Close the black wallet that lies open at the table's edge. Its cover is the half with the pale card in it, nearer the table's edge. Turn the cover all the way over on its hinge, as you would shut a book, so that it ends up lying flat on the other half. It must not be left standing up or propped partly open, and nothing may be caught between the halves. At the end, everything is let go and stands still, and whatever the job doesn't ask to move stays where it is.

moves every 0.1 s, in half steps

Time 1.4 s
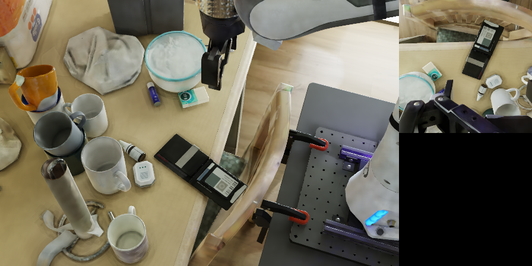C558 R513677391504600502469503405088e626592359

R504524491498504496495
R510548481497506493495
R516594465492512487500
R518630450488518485500
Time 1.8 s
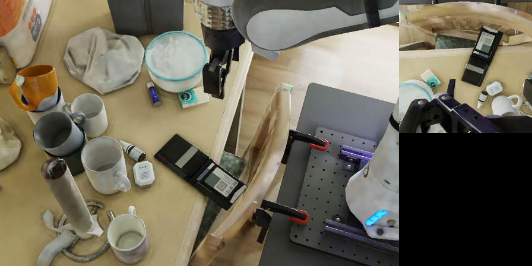C558 R515684388508600500466503406082e623592359

R519656445488520482500
R519666445487522480500
R518670447487522480500
R516668451485524478500
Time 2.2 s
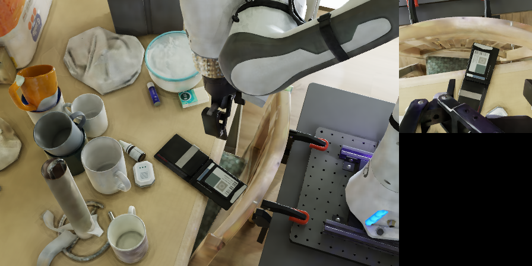C558 R519708381518598492457500410082e611589362

R512670456485524478500
R510670459485524478500
R507672464487524477500
R505674467487524477500
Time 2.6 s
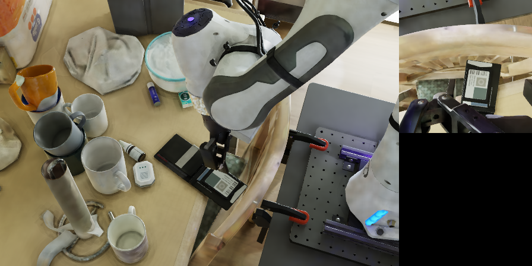C558 R522733376526595482447499415082e590589368

R500660474487520480500
R494642480489518481500
R488610485491514485500
R485584490492510490500
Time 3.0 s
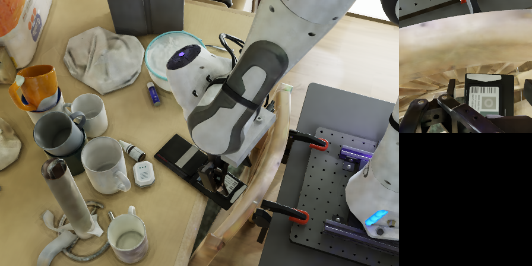C558 R524753373533591475439501421082e567595373

R483550493494506494500
R485524497
R485506497
R488498497
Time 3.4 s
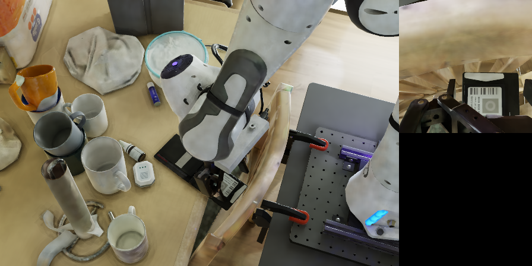C558 R523759373535590474438501421082e560599375

R492496497
R495496497
R497496498
R497496498
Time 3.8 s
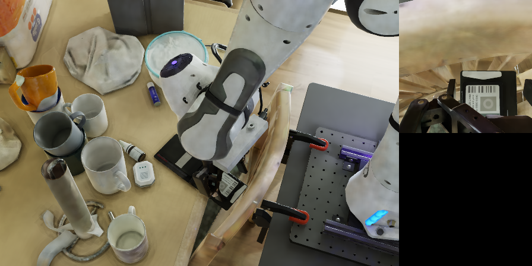C558 R522758373535590473438500422082e560599375

hold
hold
hold
hold
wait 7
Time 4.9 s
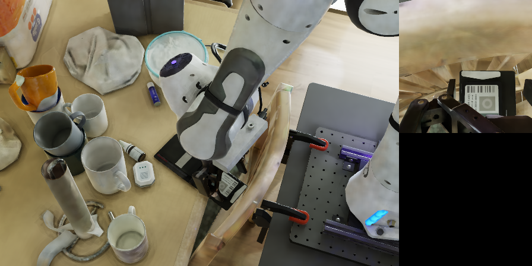C558 R522758373535590473438500422082e560599375

hold
R503516495499500502505
R507530490499498502505
R508540488
R508542491
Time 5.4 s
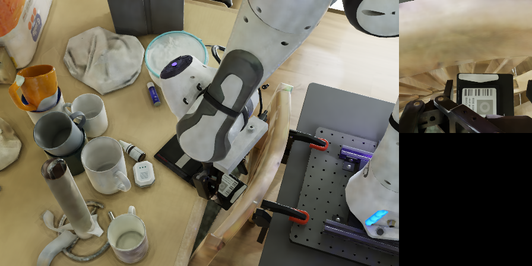C558 R522759371535589471438499421088e559599375

R509544494
R509542497
R509540497
R509538497
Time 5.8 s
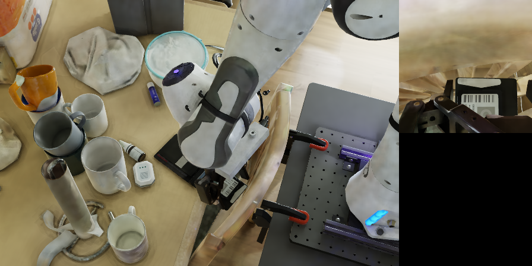C558 R523763370535589471438499421088e556601376

R507532500
R507532500
R507532500
R506530499
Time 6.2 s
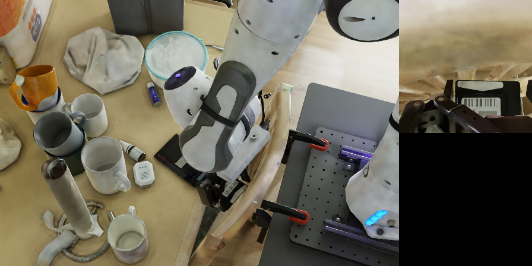C558 R524765369535589471438499421088e555602376

R506530499
R504526501
R504522501
R503518502
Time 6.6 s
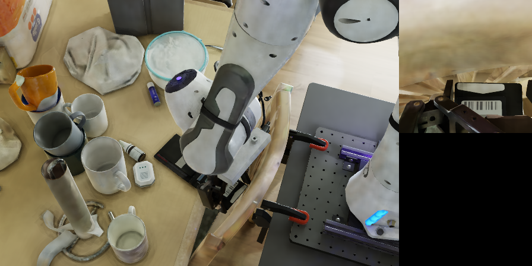C558 R525766369535589471438499421088e554603376

R503518502
R502518504
R502518504
R503516502
R503510499
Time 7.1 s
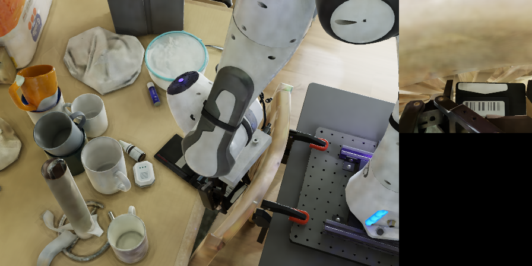C558 R525768369534590472438499421088e553604376

R500506500
R500500500
hold
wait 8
R500498500500500500493
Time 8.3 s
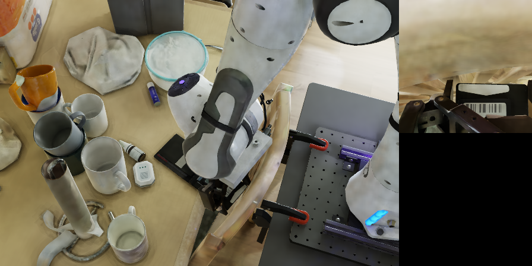C558 R525769369534590472438499421087e552604376

R499498502500500500493
R499498502500500500495
R500498500
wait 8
R499490502
R498484503
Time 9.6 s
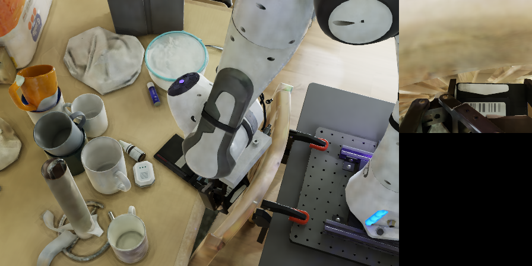C558 R525768369534590472439499421081e553604376

R497466505503500502500
R497452505507500507500
R493438510515500517500
R494430513522502524500
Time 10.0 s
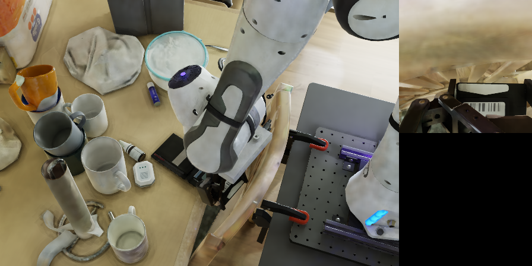C558 R522763370530592474438498421081e559600374

R492428516531500532500
R492428516537500539500
R494436513537500541500
R497444512536502543500
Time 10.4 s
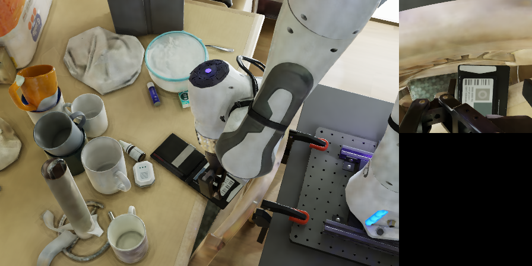C558 R519753373512599490439500421081e573593370

R503464507525502531500
R506480502514502519500
R503490499505502511500
R498496499503502507500
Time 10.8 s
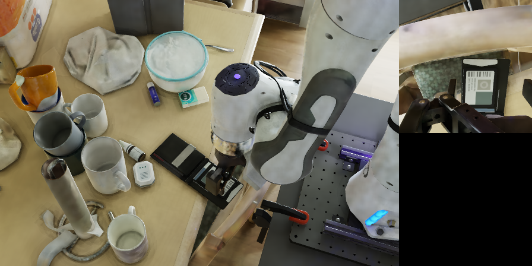C558 R520750374503600498438500421081e581590368

R496500499
R497502498
R498502496
R498502496
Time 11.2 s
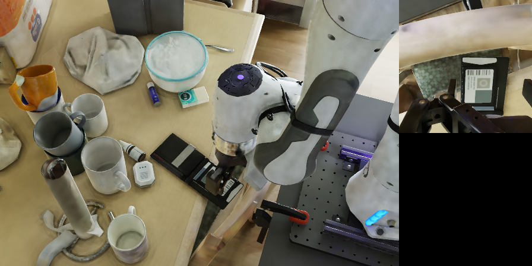C558 R520750374501600498438499422081e582590368

hold
hold
hold
hold
R501518498494498491500
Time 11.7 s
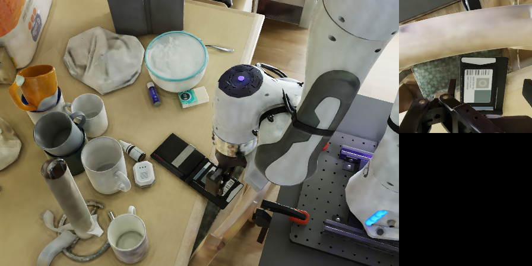C558 R520750373501600499438499422081e581590368

R503530495489498483500
R504540493485498478500
R499534494486498481500
R494534494487498484500
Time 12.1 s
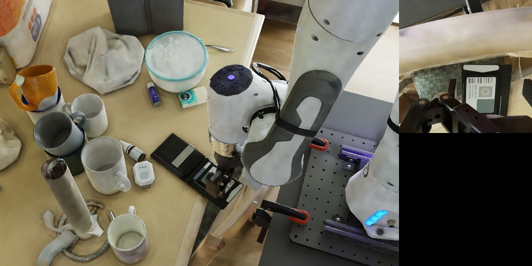C558 R521753373507600494438500422081e576591368

R494530494487498484500
R497528493487498484500
R497528493487498484500
R496526495487498484500
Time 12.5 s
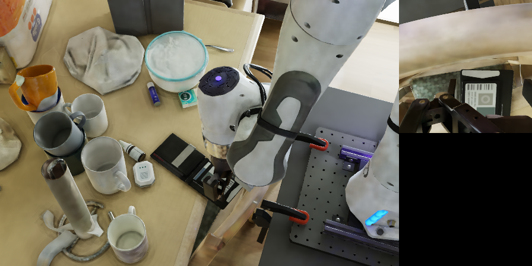C558 R521756372513599491438501422081e571593369

R496526495485498486500
R495522497486498488500
R495516497489500491500
R496512495492500495500
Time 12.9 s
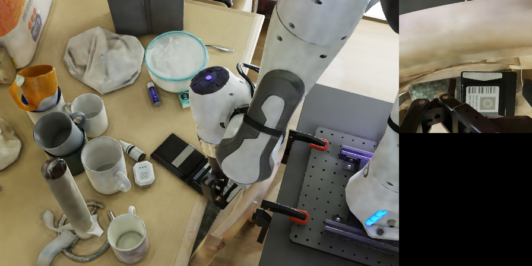C558 R521759372517598488438501422081e567595370

R497506493493500496500
R497504493493498496500
R497504493493498496500
R496504495493498496500
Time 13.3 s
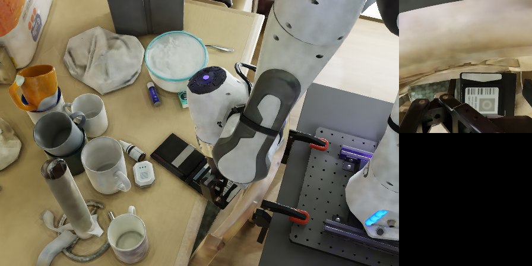C558 R521759372518597486438501421081e566595371

R496504495
R498502499
hold
hold
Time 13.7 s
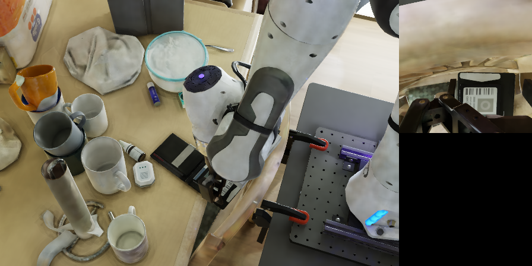C558 R521760372520597485439500421081e565596371

hold
hold
R503512495502500501507
R506524494502500501507
R506528494502500501505
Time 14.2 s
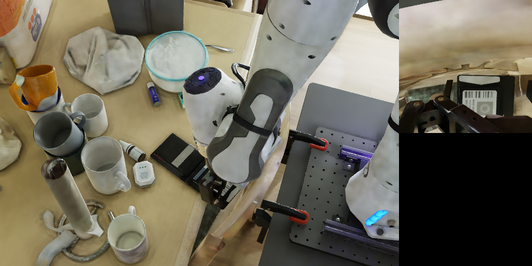C558 R521761371520597484439500421088e564596371

R505532496
R503532499
R500530500
R499528502
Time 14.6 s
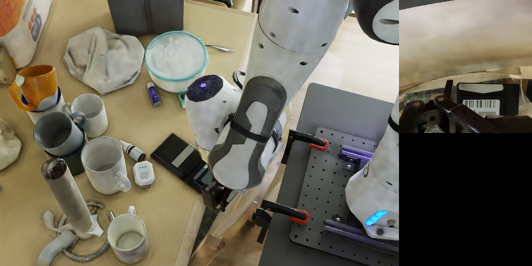C558 R523764370521597484439500421088e560598372

R496524502
R496522502
R495520504
R495516504
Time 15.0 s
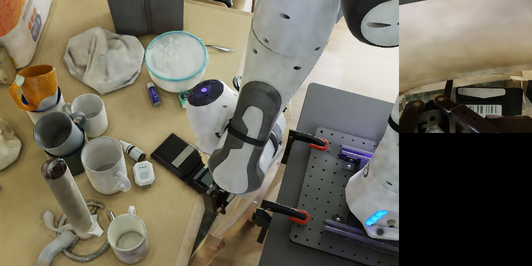C558 R523767369521596484439500421088e558600372

R495512504
R495508504
R494506506
R494504506
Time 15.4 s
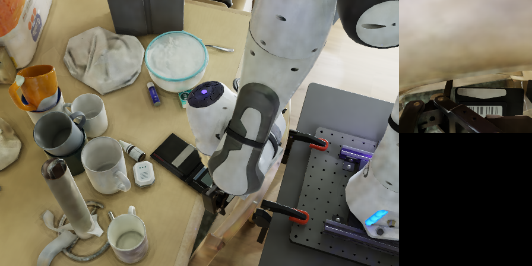C558 R523768370520597485439500421088e557601372

R497504505
hold
hold
hold
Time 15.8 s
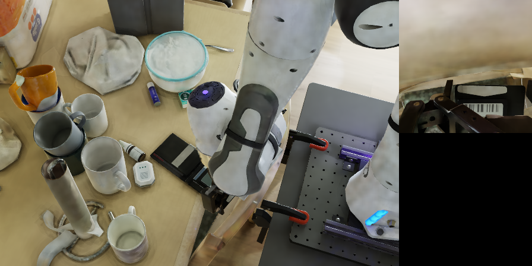C558 R522768370519597485439500421088e556601372

hold
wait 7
R500498500499500502492
R500498500499500502492
R500498500500500500494
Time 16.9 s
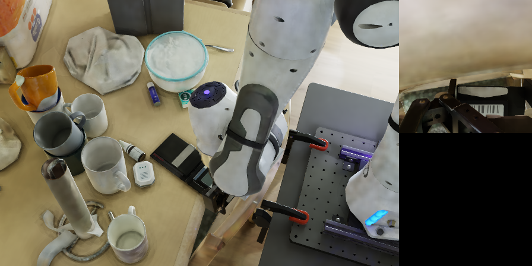C558 R523769370519597485439500421080e556601373

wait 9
R500490500
R500482500
R499464502502500501500
R497448501504502505500
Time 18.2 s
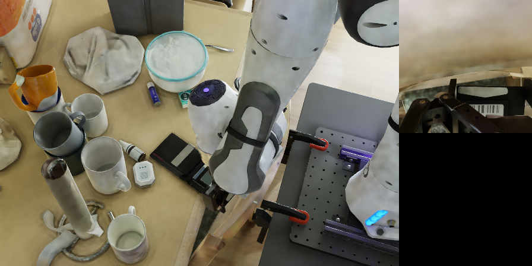C558 R522767370519597485439500421080e558600372

R495434504510502511500
R494426506513502516500
R491424506517500521500
R489426510520500528500
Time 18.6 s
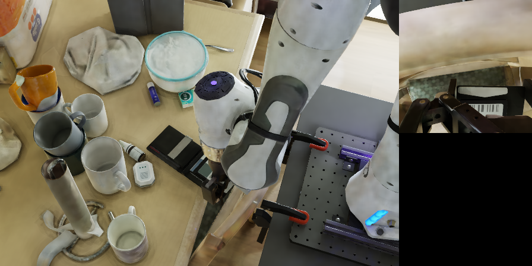C558 R520758372512599491439501421080e568594369

R485434512521502530500
R488444511521502530500
R491462506515502522500
R494476501507502514500
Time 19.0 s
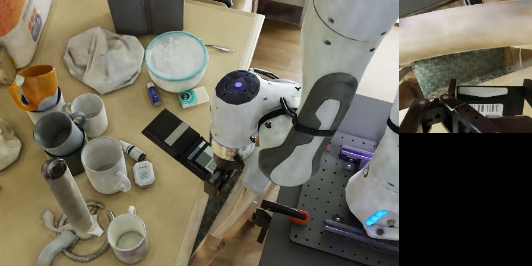C558 R519751374500600501439501421080e579591368

R496488499502502508500
R493494500501502506500
R493496500
R491496499
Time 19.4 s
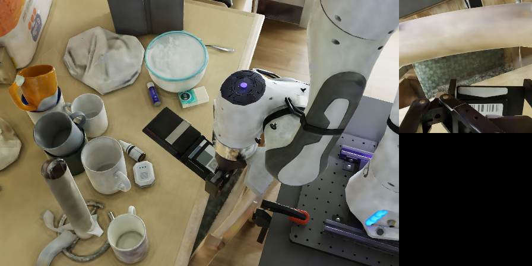C558 R519750373499600502439501421080e581590368

R493498500
R496498499
hold
hold
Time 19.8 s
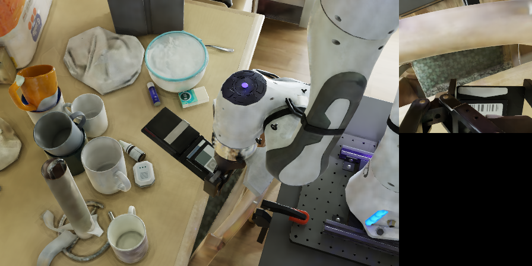C558 R518750373497600502438500421080e581590368

hold
hold
hold
hold
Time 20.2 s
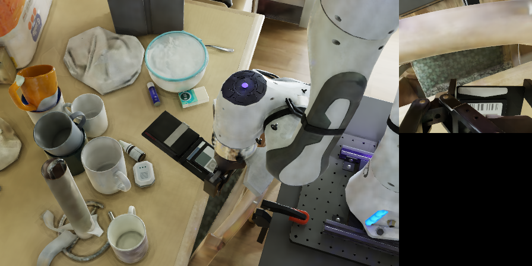C558 R518750373497600502438500421080e581590368

hold
hold
hold
hold
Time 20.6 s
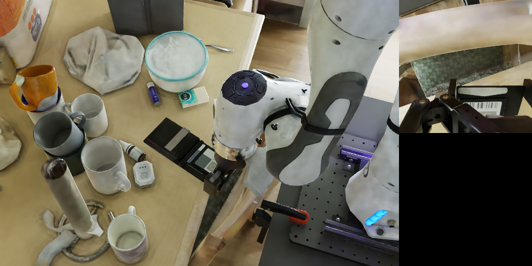C558 R518750373497600502438500421080e581590368

hold
hold
hold
hold
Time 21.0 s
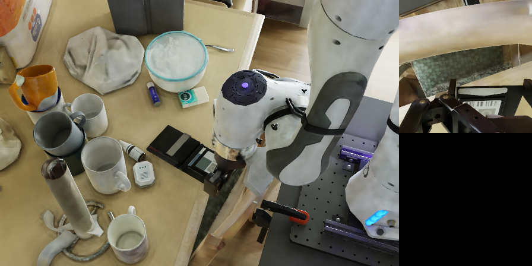C558 R518750373497600502438500421080e581590368

hold
hold
hold
hold
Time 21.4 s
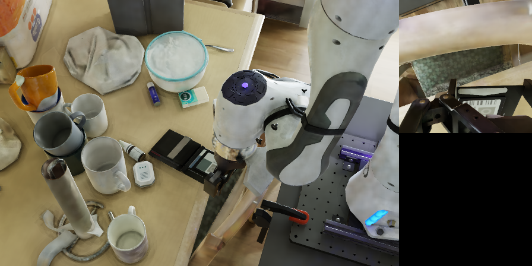C558 R518750373497600502438500421080e581590368

hold
hold
hold
R499496502501500503500
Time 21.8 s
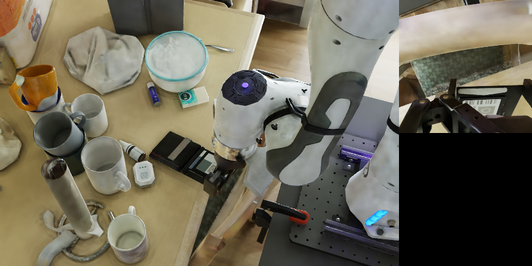C558 R518750373497600502438500421080e581590368

R498492503
R497488505502500504500
R496486507
R497484508504500505500
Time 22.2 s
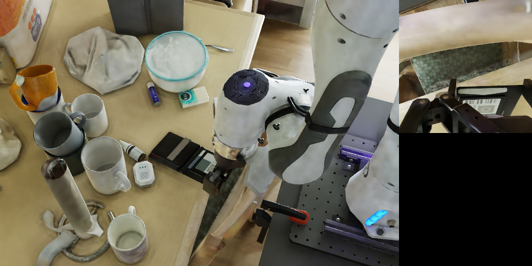C558 R517748374496600503439500421080e583590368

R497484508504500505500
R498482506504502505500
R497482505504502505500
R498482503
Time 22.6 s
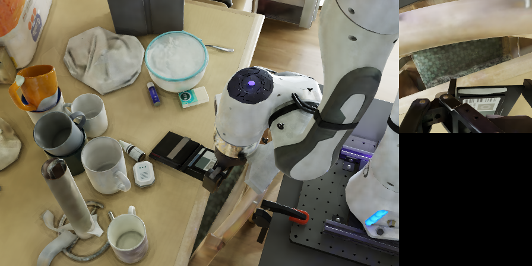C558 R517746374493600505439500421080e586589368

R498484503504500505500
R498484503
R497484505504500505500
R497482505
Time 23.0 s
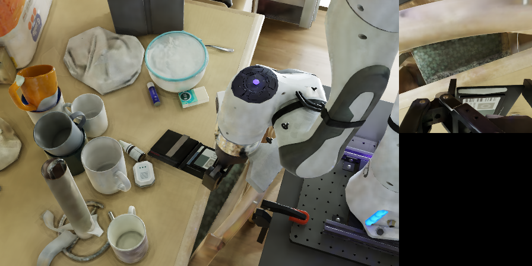C558 R516744375491599506439499421080e588589367

R497482505504500505500
R495482504
R498482503505500503500
R498488503
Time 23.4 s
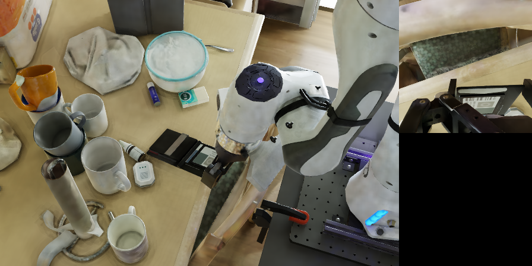C558 R515742375488599508439499421080e591588367

R501492503
R501496503
hold
hold
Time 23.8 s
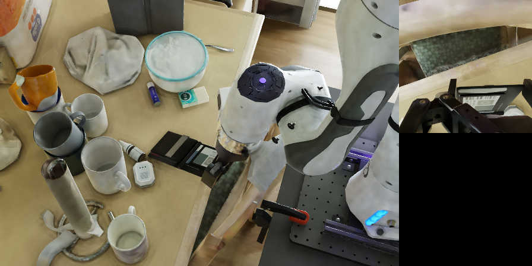C558 R515741375488599508439499421080e592588366

hold
hold
hold
hold
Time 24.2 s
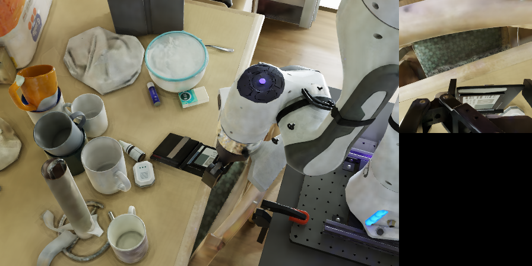C558 R516741375488599509439500421080e593588366

hold
hold
hold
hold
R500500500494500491500
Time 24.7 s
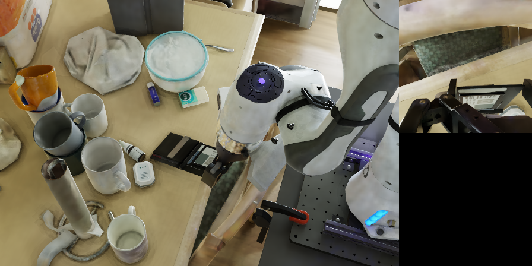C558 R516741376489599509439500421080e593588366

R500498500485500483500
R498496499477500473500
R496496499470498466500
R491498499468496462500
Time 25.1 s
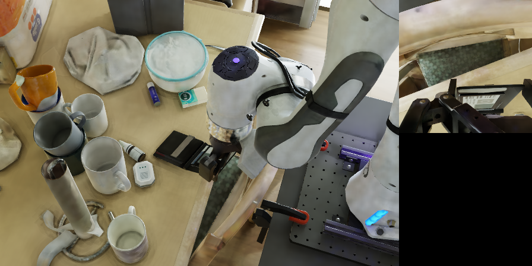C558 R516739377502600499437501422080e592588368

R487502501466496461500
R483510503464496460500
R481518507465496458500
R477524509465496458500
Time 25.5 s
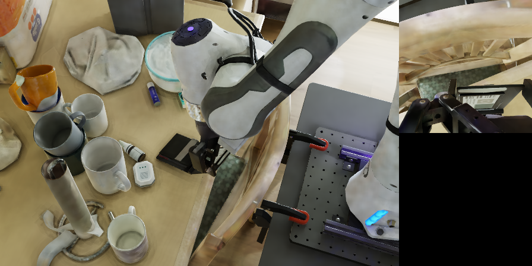C558 R516736377522596483438500422080e584590370

R472528513465498458500
R470532516464498457500
R467534521464498457500
R466536523464498457500
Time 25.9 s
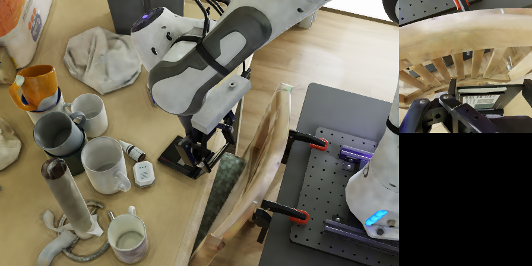C558 R514736379542585468438501421080e568595373

R463540524464500457500
R462540525464500457500
R459542526463500459500
R455542525463500459500
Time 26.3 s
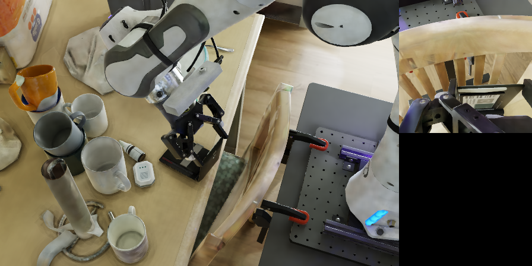C558 R511736382559567455439501421080e550606378

R452542526463500459500
R452542521466502461500
R454544520468502465500
R451548523478502479500
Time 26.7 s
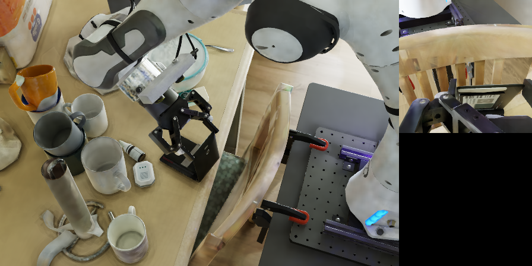C558 R507737386570547447439502421080e536622384

R445550529486500488500
R441550531494500501500
R439548532499500509500
R444550528510500521500
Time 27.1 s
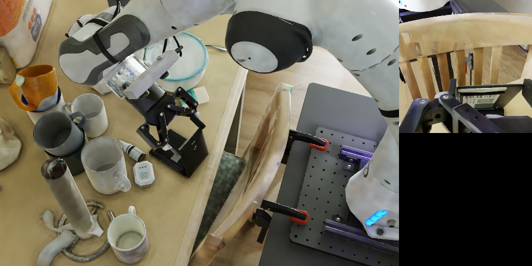C558 R500741391571546446439502421080e531631388

R452554526518500531500
R459560523527500539500
R461566522531500547500
R470572516535500549500
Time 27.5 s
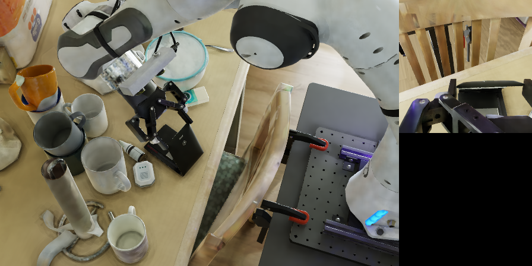C558 R492744397561563452438501422081e533627387

R478574512536498550500
R487576506535498549500
R493576503536498547500
R502574501533498545500
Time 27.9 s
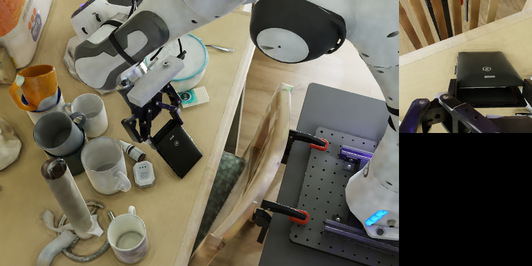C558 R486751400543583466438500422081e539618382

R508568498530498539500
R518562495524498533500
R524558492522498529500
R527554491520498525500
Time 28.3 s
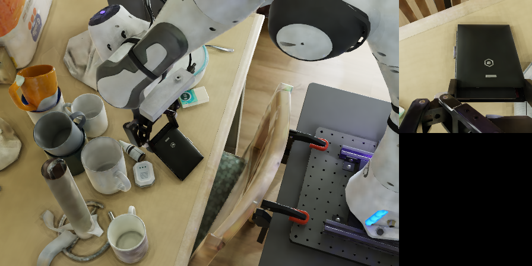C558 R483756401527594478438499421081e543612378

R530550491519498522500
R530544491516500520500
R529540493517500521500
R527540496519502522500
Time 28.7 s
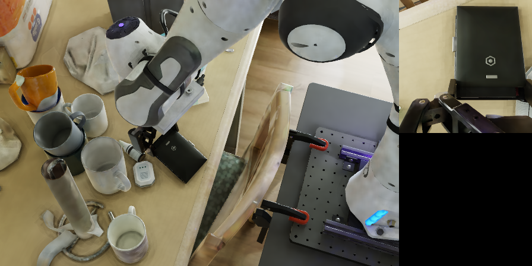C558 R482760401516598487439499421081e545610376

R528532494513502516500
R530526494509502508500
R527520496505502503500
R523516498
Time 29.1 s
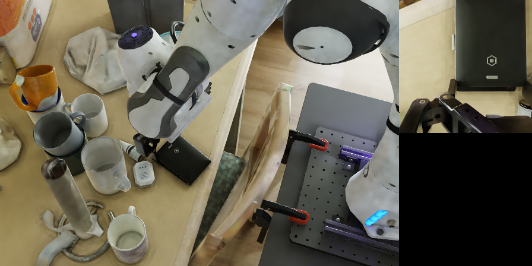C558 R483762401512599490439500421080e545609374

R519514500
R519512500
R516510501
R513508502
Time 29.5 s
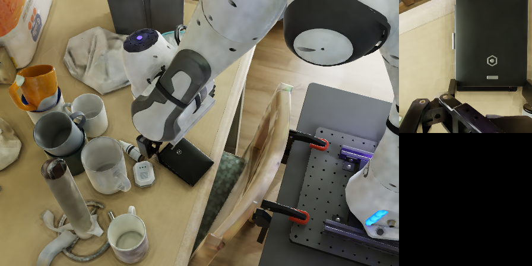C558 R485764401511599491438500422080e545609374

R507504500
hold
hold
R496498502
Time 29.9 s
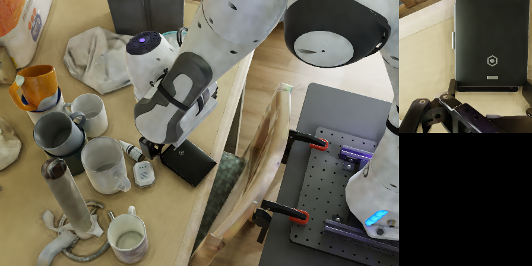C558 R486764400511599492438500422080e545609373

R496498502
R496498502
R496498502
R496498502
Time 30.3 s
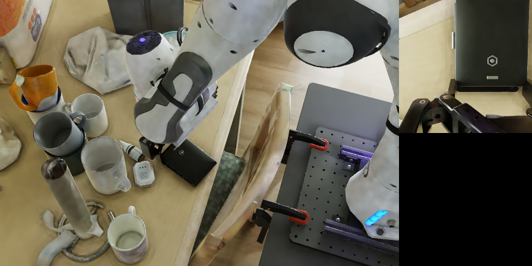C558 R486764401511599492438500421080e545609373

R496498502
R496498502
R496498502
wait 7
R501502498498500499508
R501502498498500499508
R501494498498500499507
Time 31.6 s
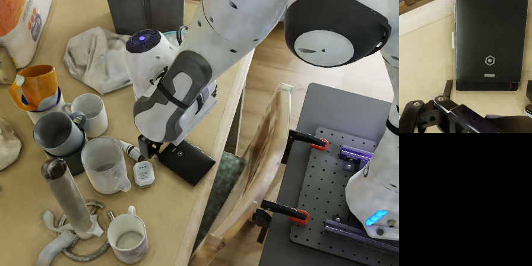C558 R486764401511599492438500421088e546609373

R501486498
R503456495
R506424494
R512394493
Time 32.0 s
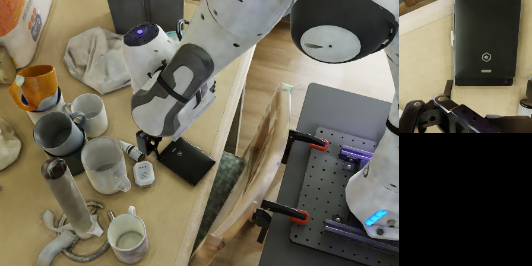C558 R485758401511599490438499421088e549606373

R518372490
R525380483
R530396479
R531436482
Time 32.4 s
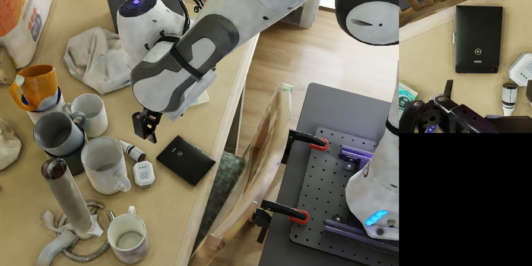C558 R485741400510599489439498421088e560599373

R528470487
R523494491
R518504495505502496500
R515506495507502497500
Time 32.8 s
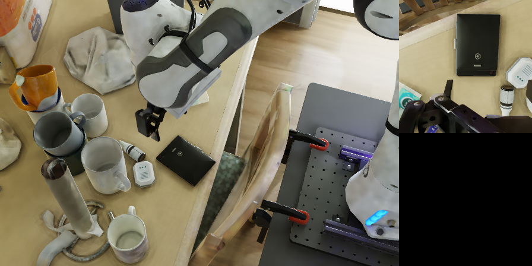C558 R487739399511599489439498421088e564597372

R509502497
hold
hold
R497496505
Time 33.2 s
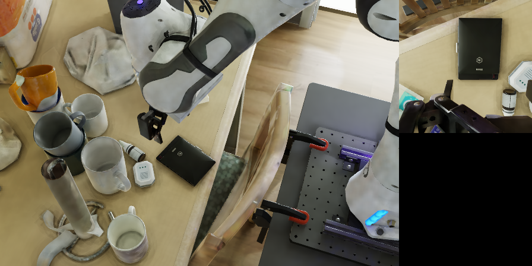C558 R488739399512599491438500421088e564596372

R498498503
hold
hold
hold
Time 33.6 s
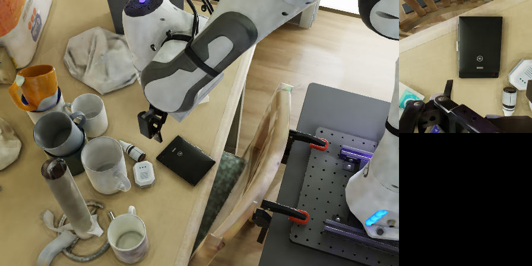C558 R488739399511599492438500421088e565596372

hold
hold
hold
hold
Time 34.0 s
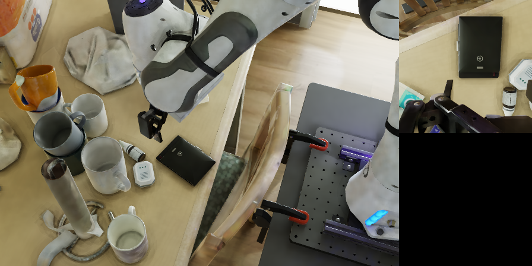C558 R488739399511599492438500421088e565596372

hold
hold
hold
hold
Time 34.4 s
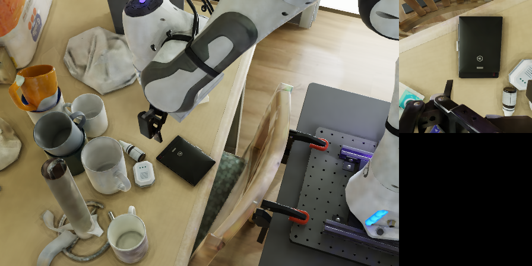C558 R488739399511599492438500421088e565596372

hold
hold
hold
hold
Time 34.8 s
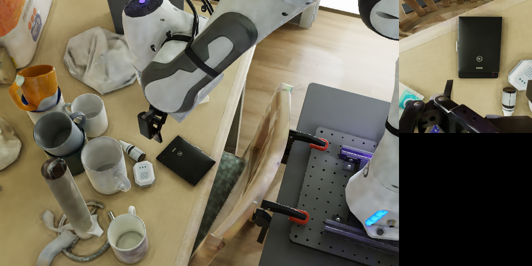C558 R488739399511599492438500421088e565596372

done
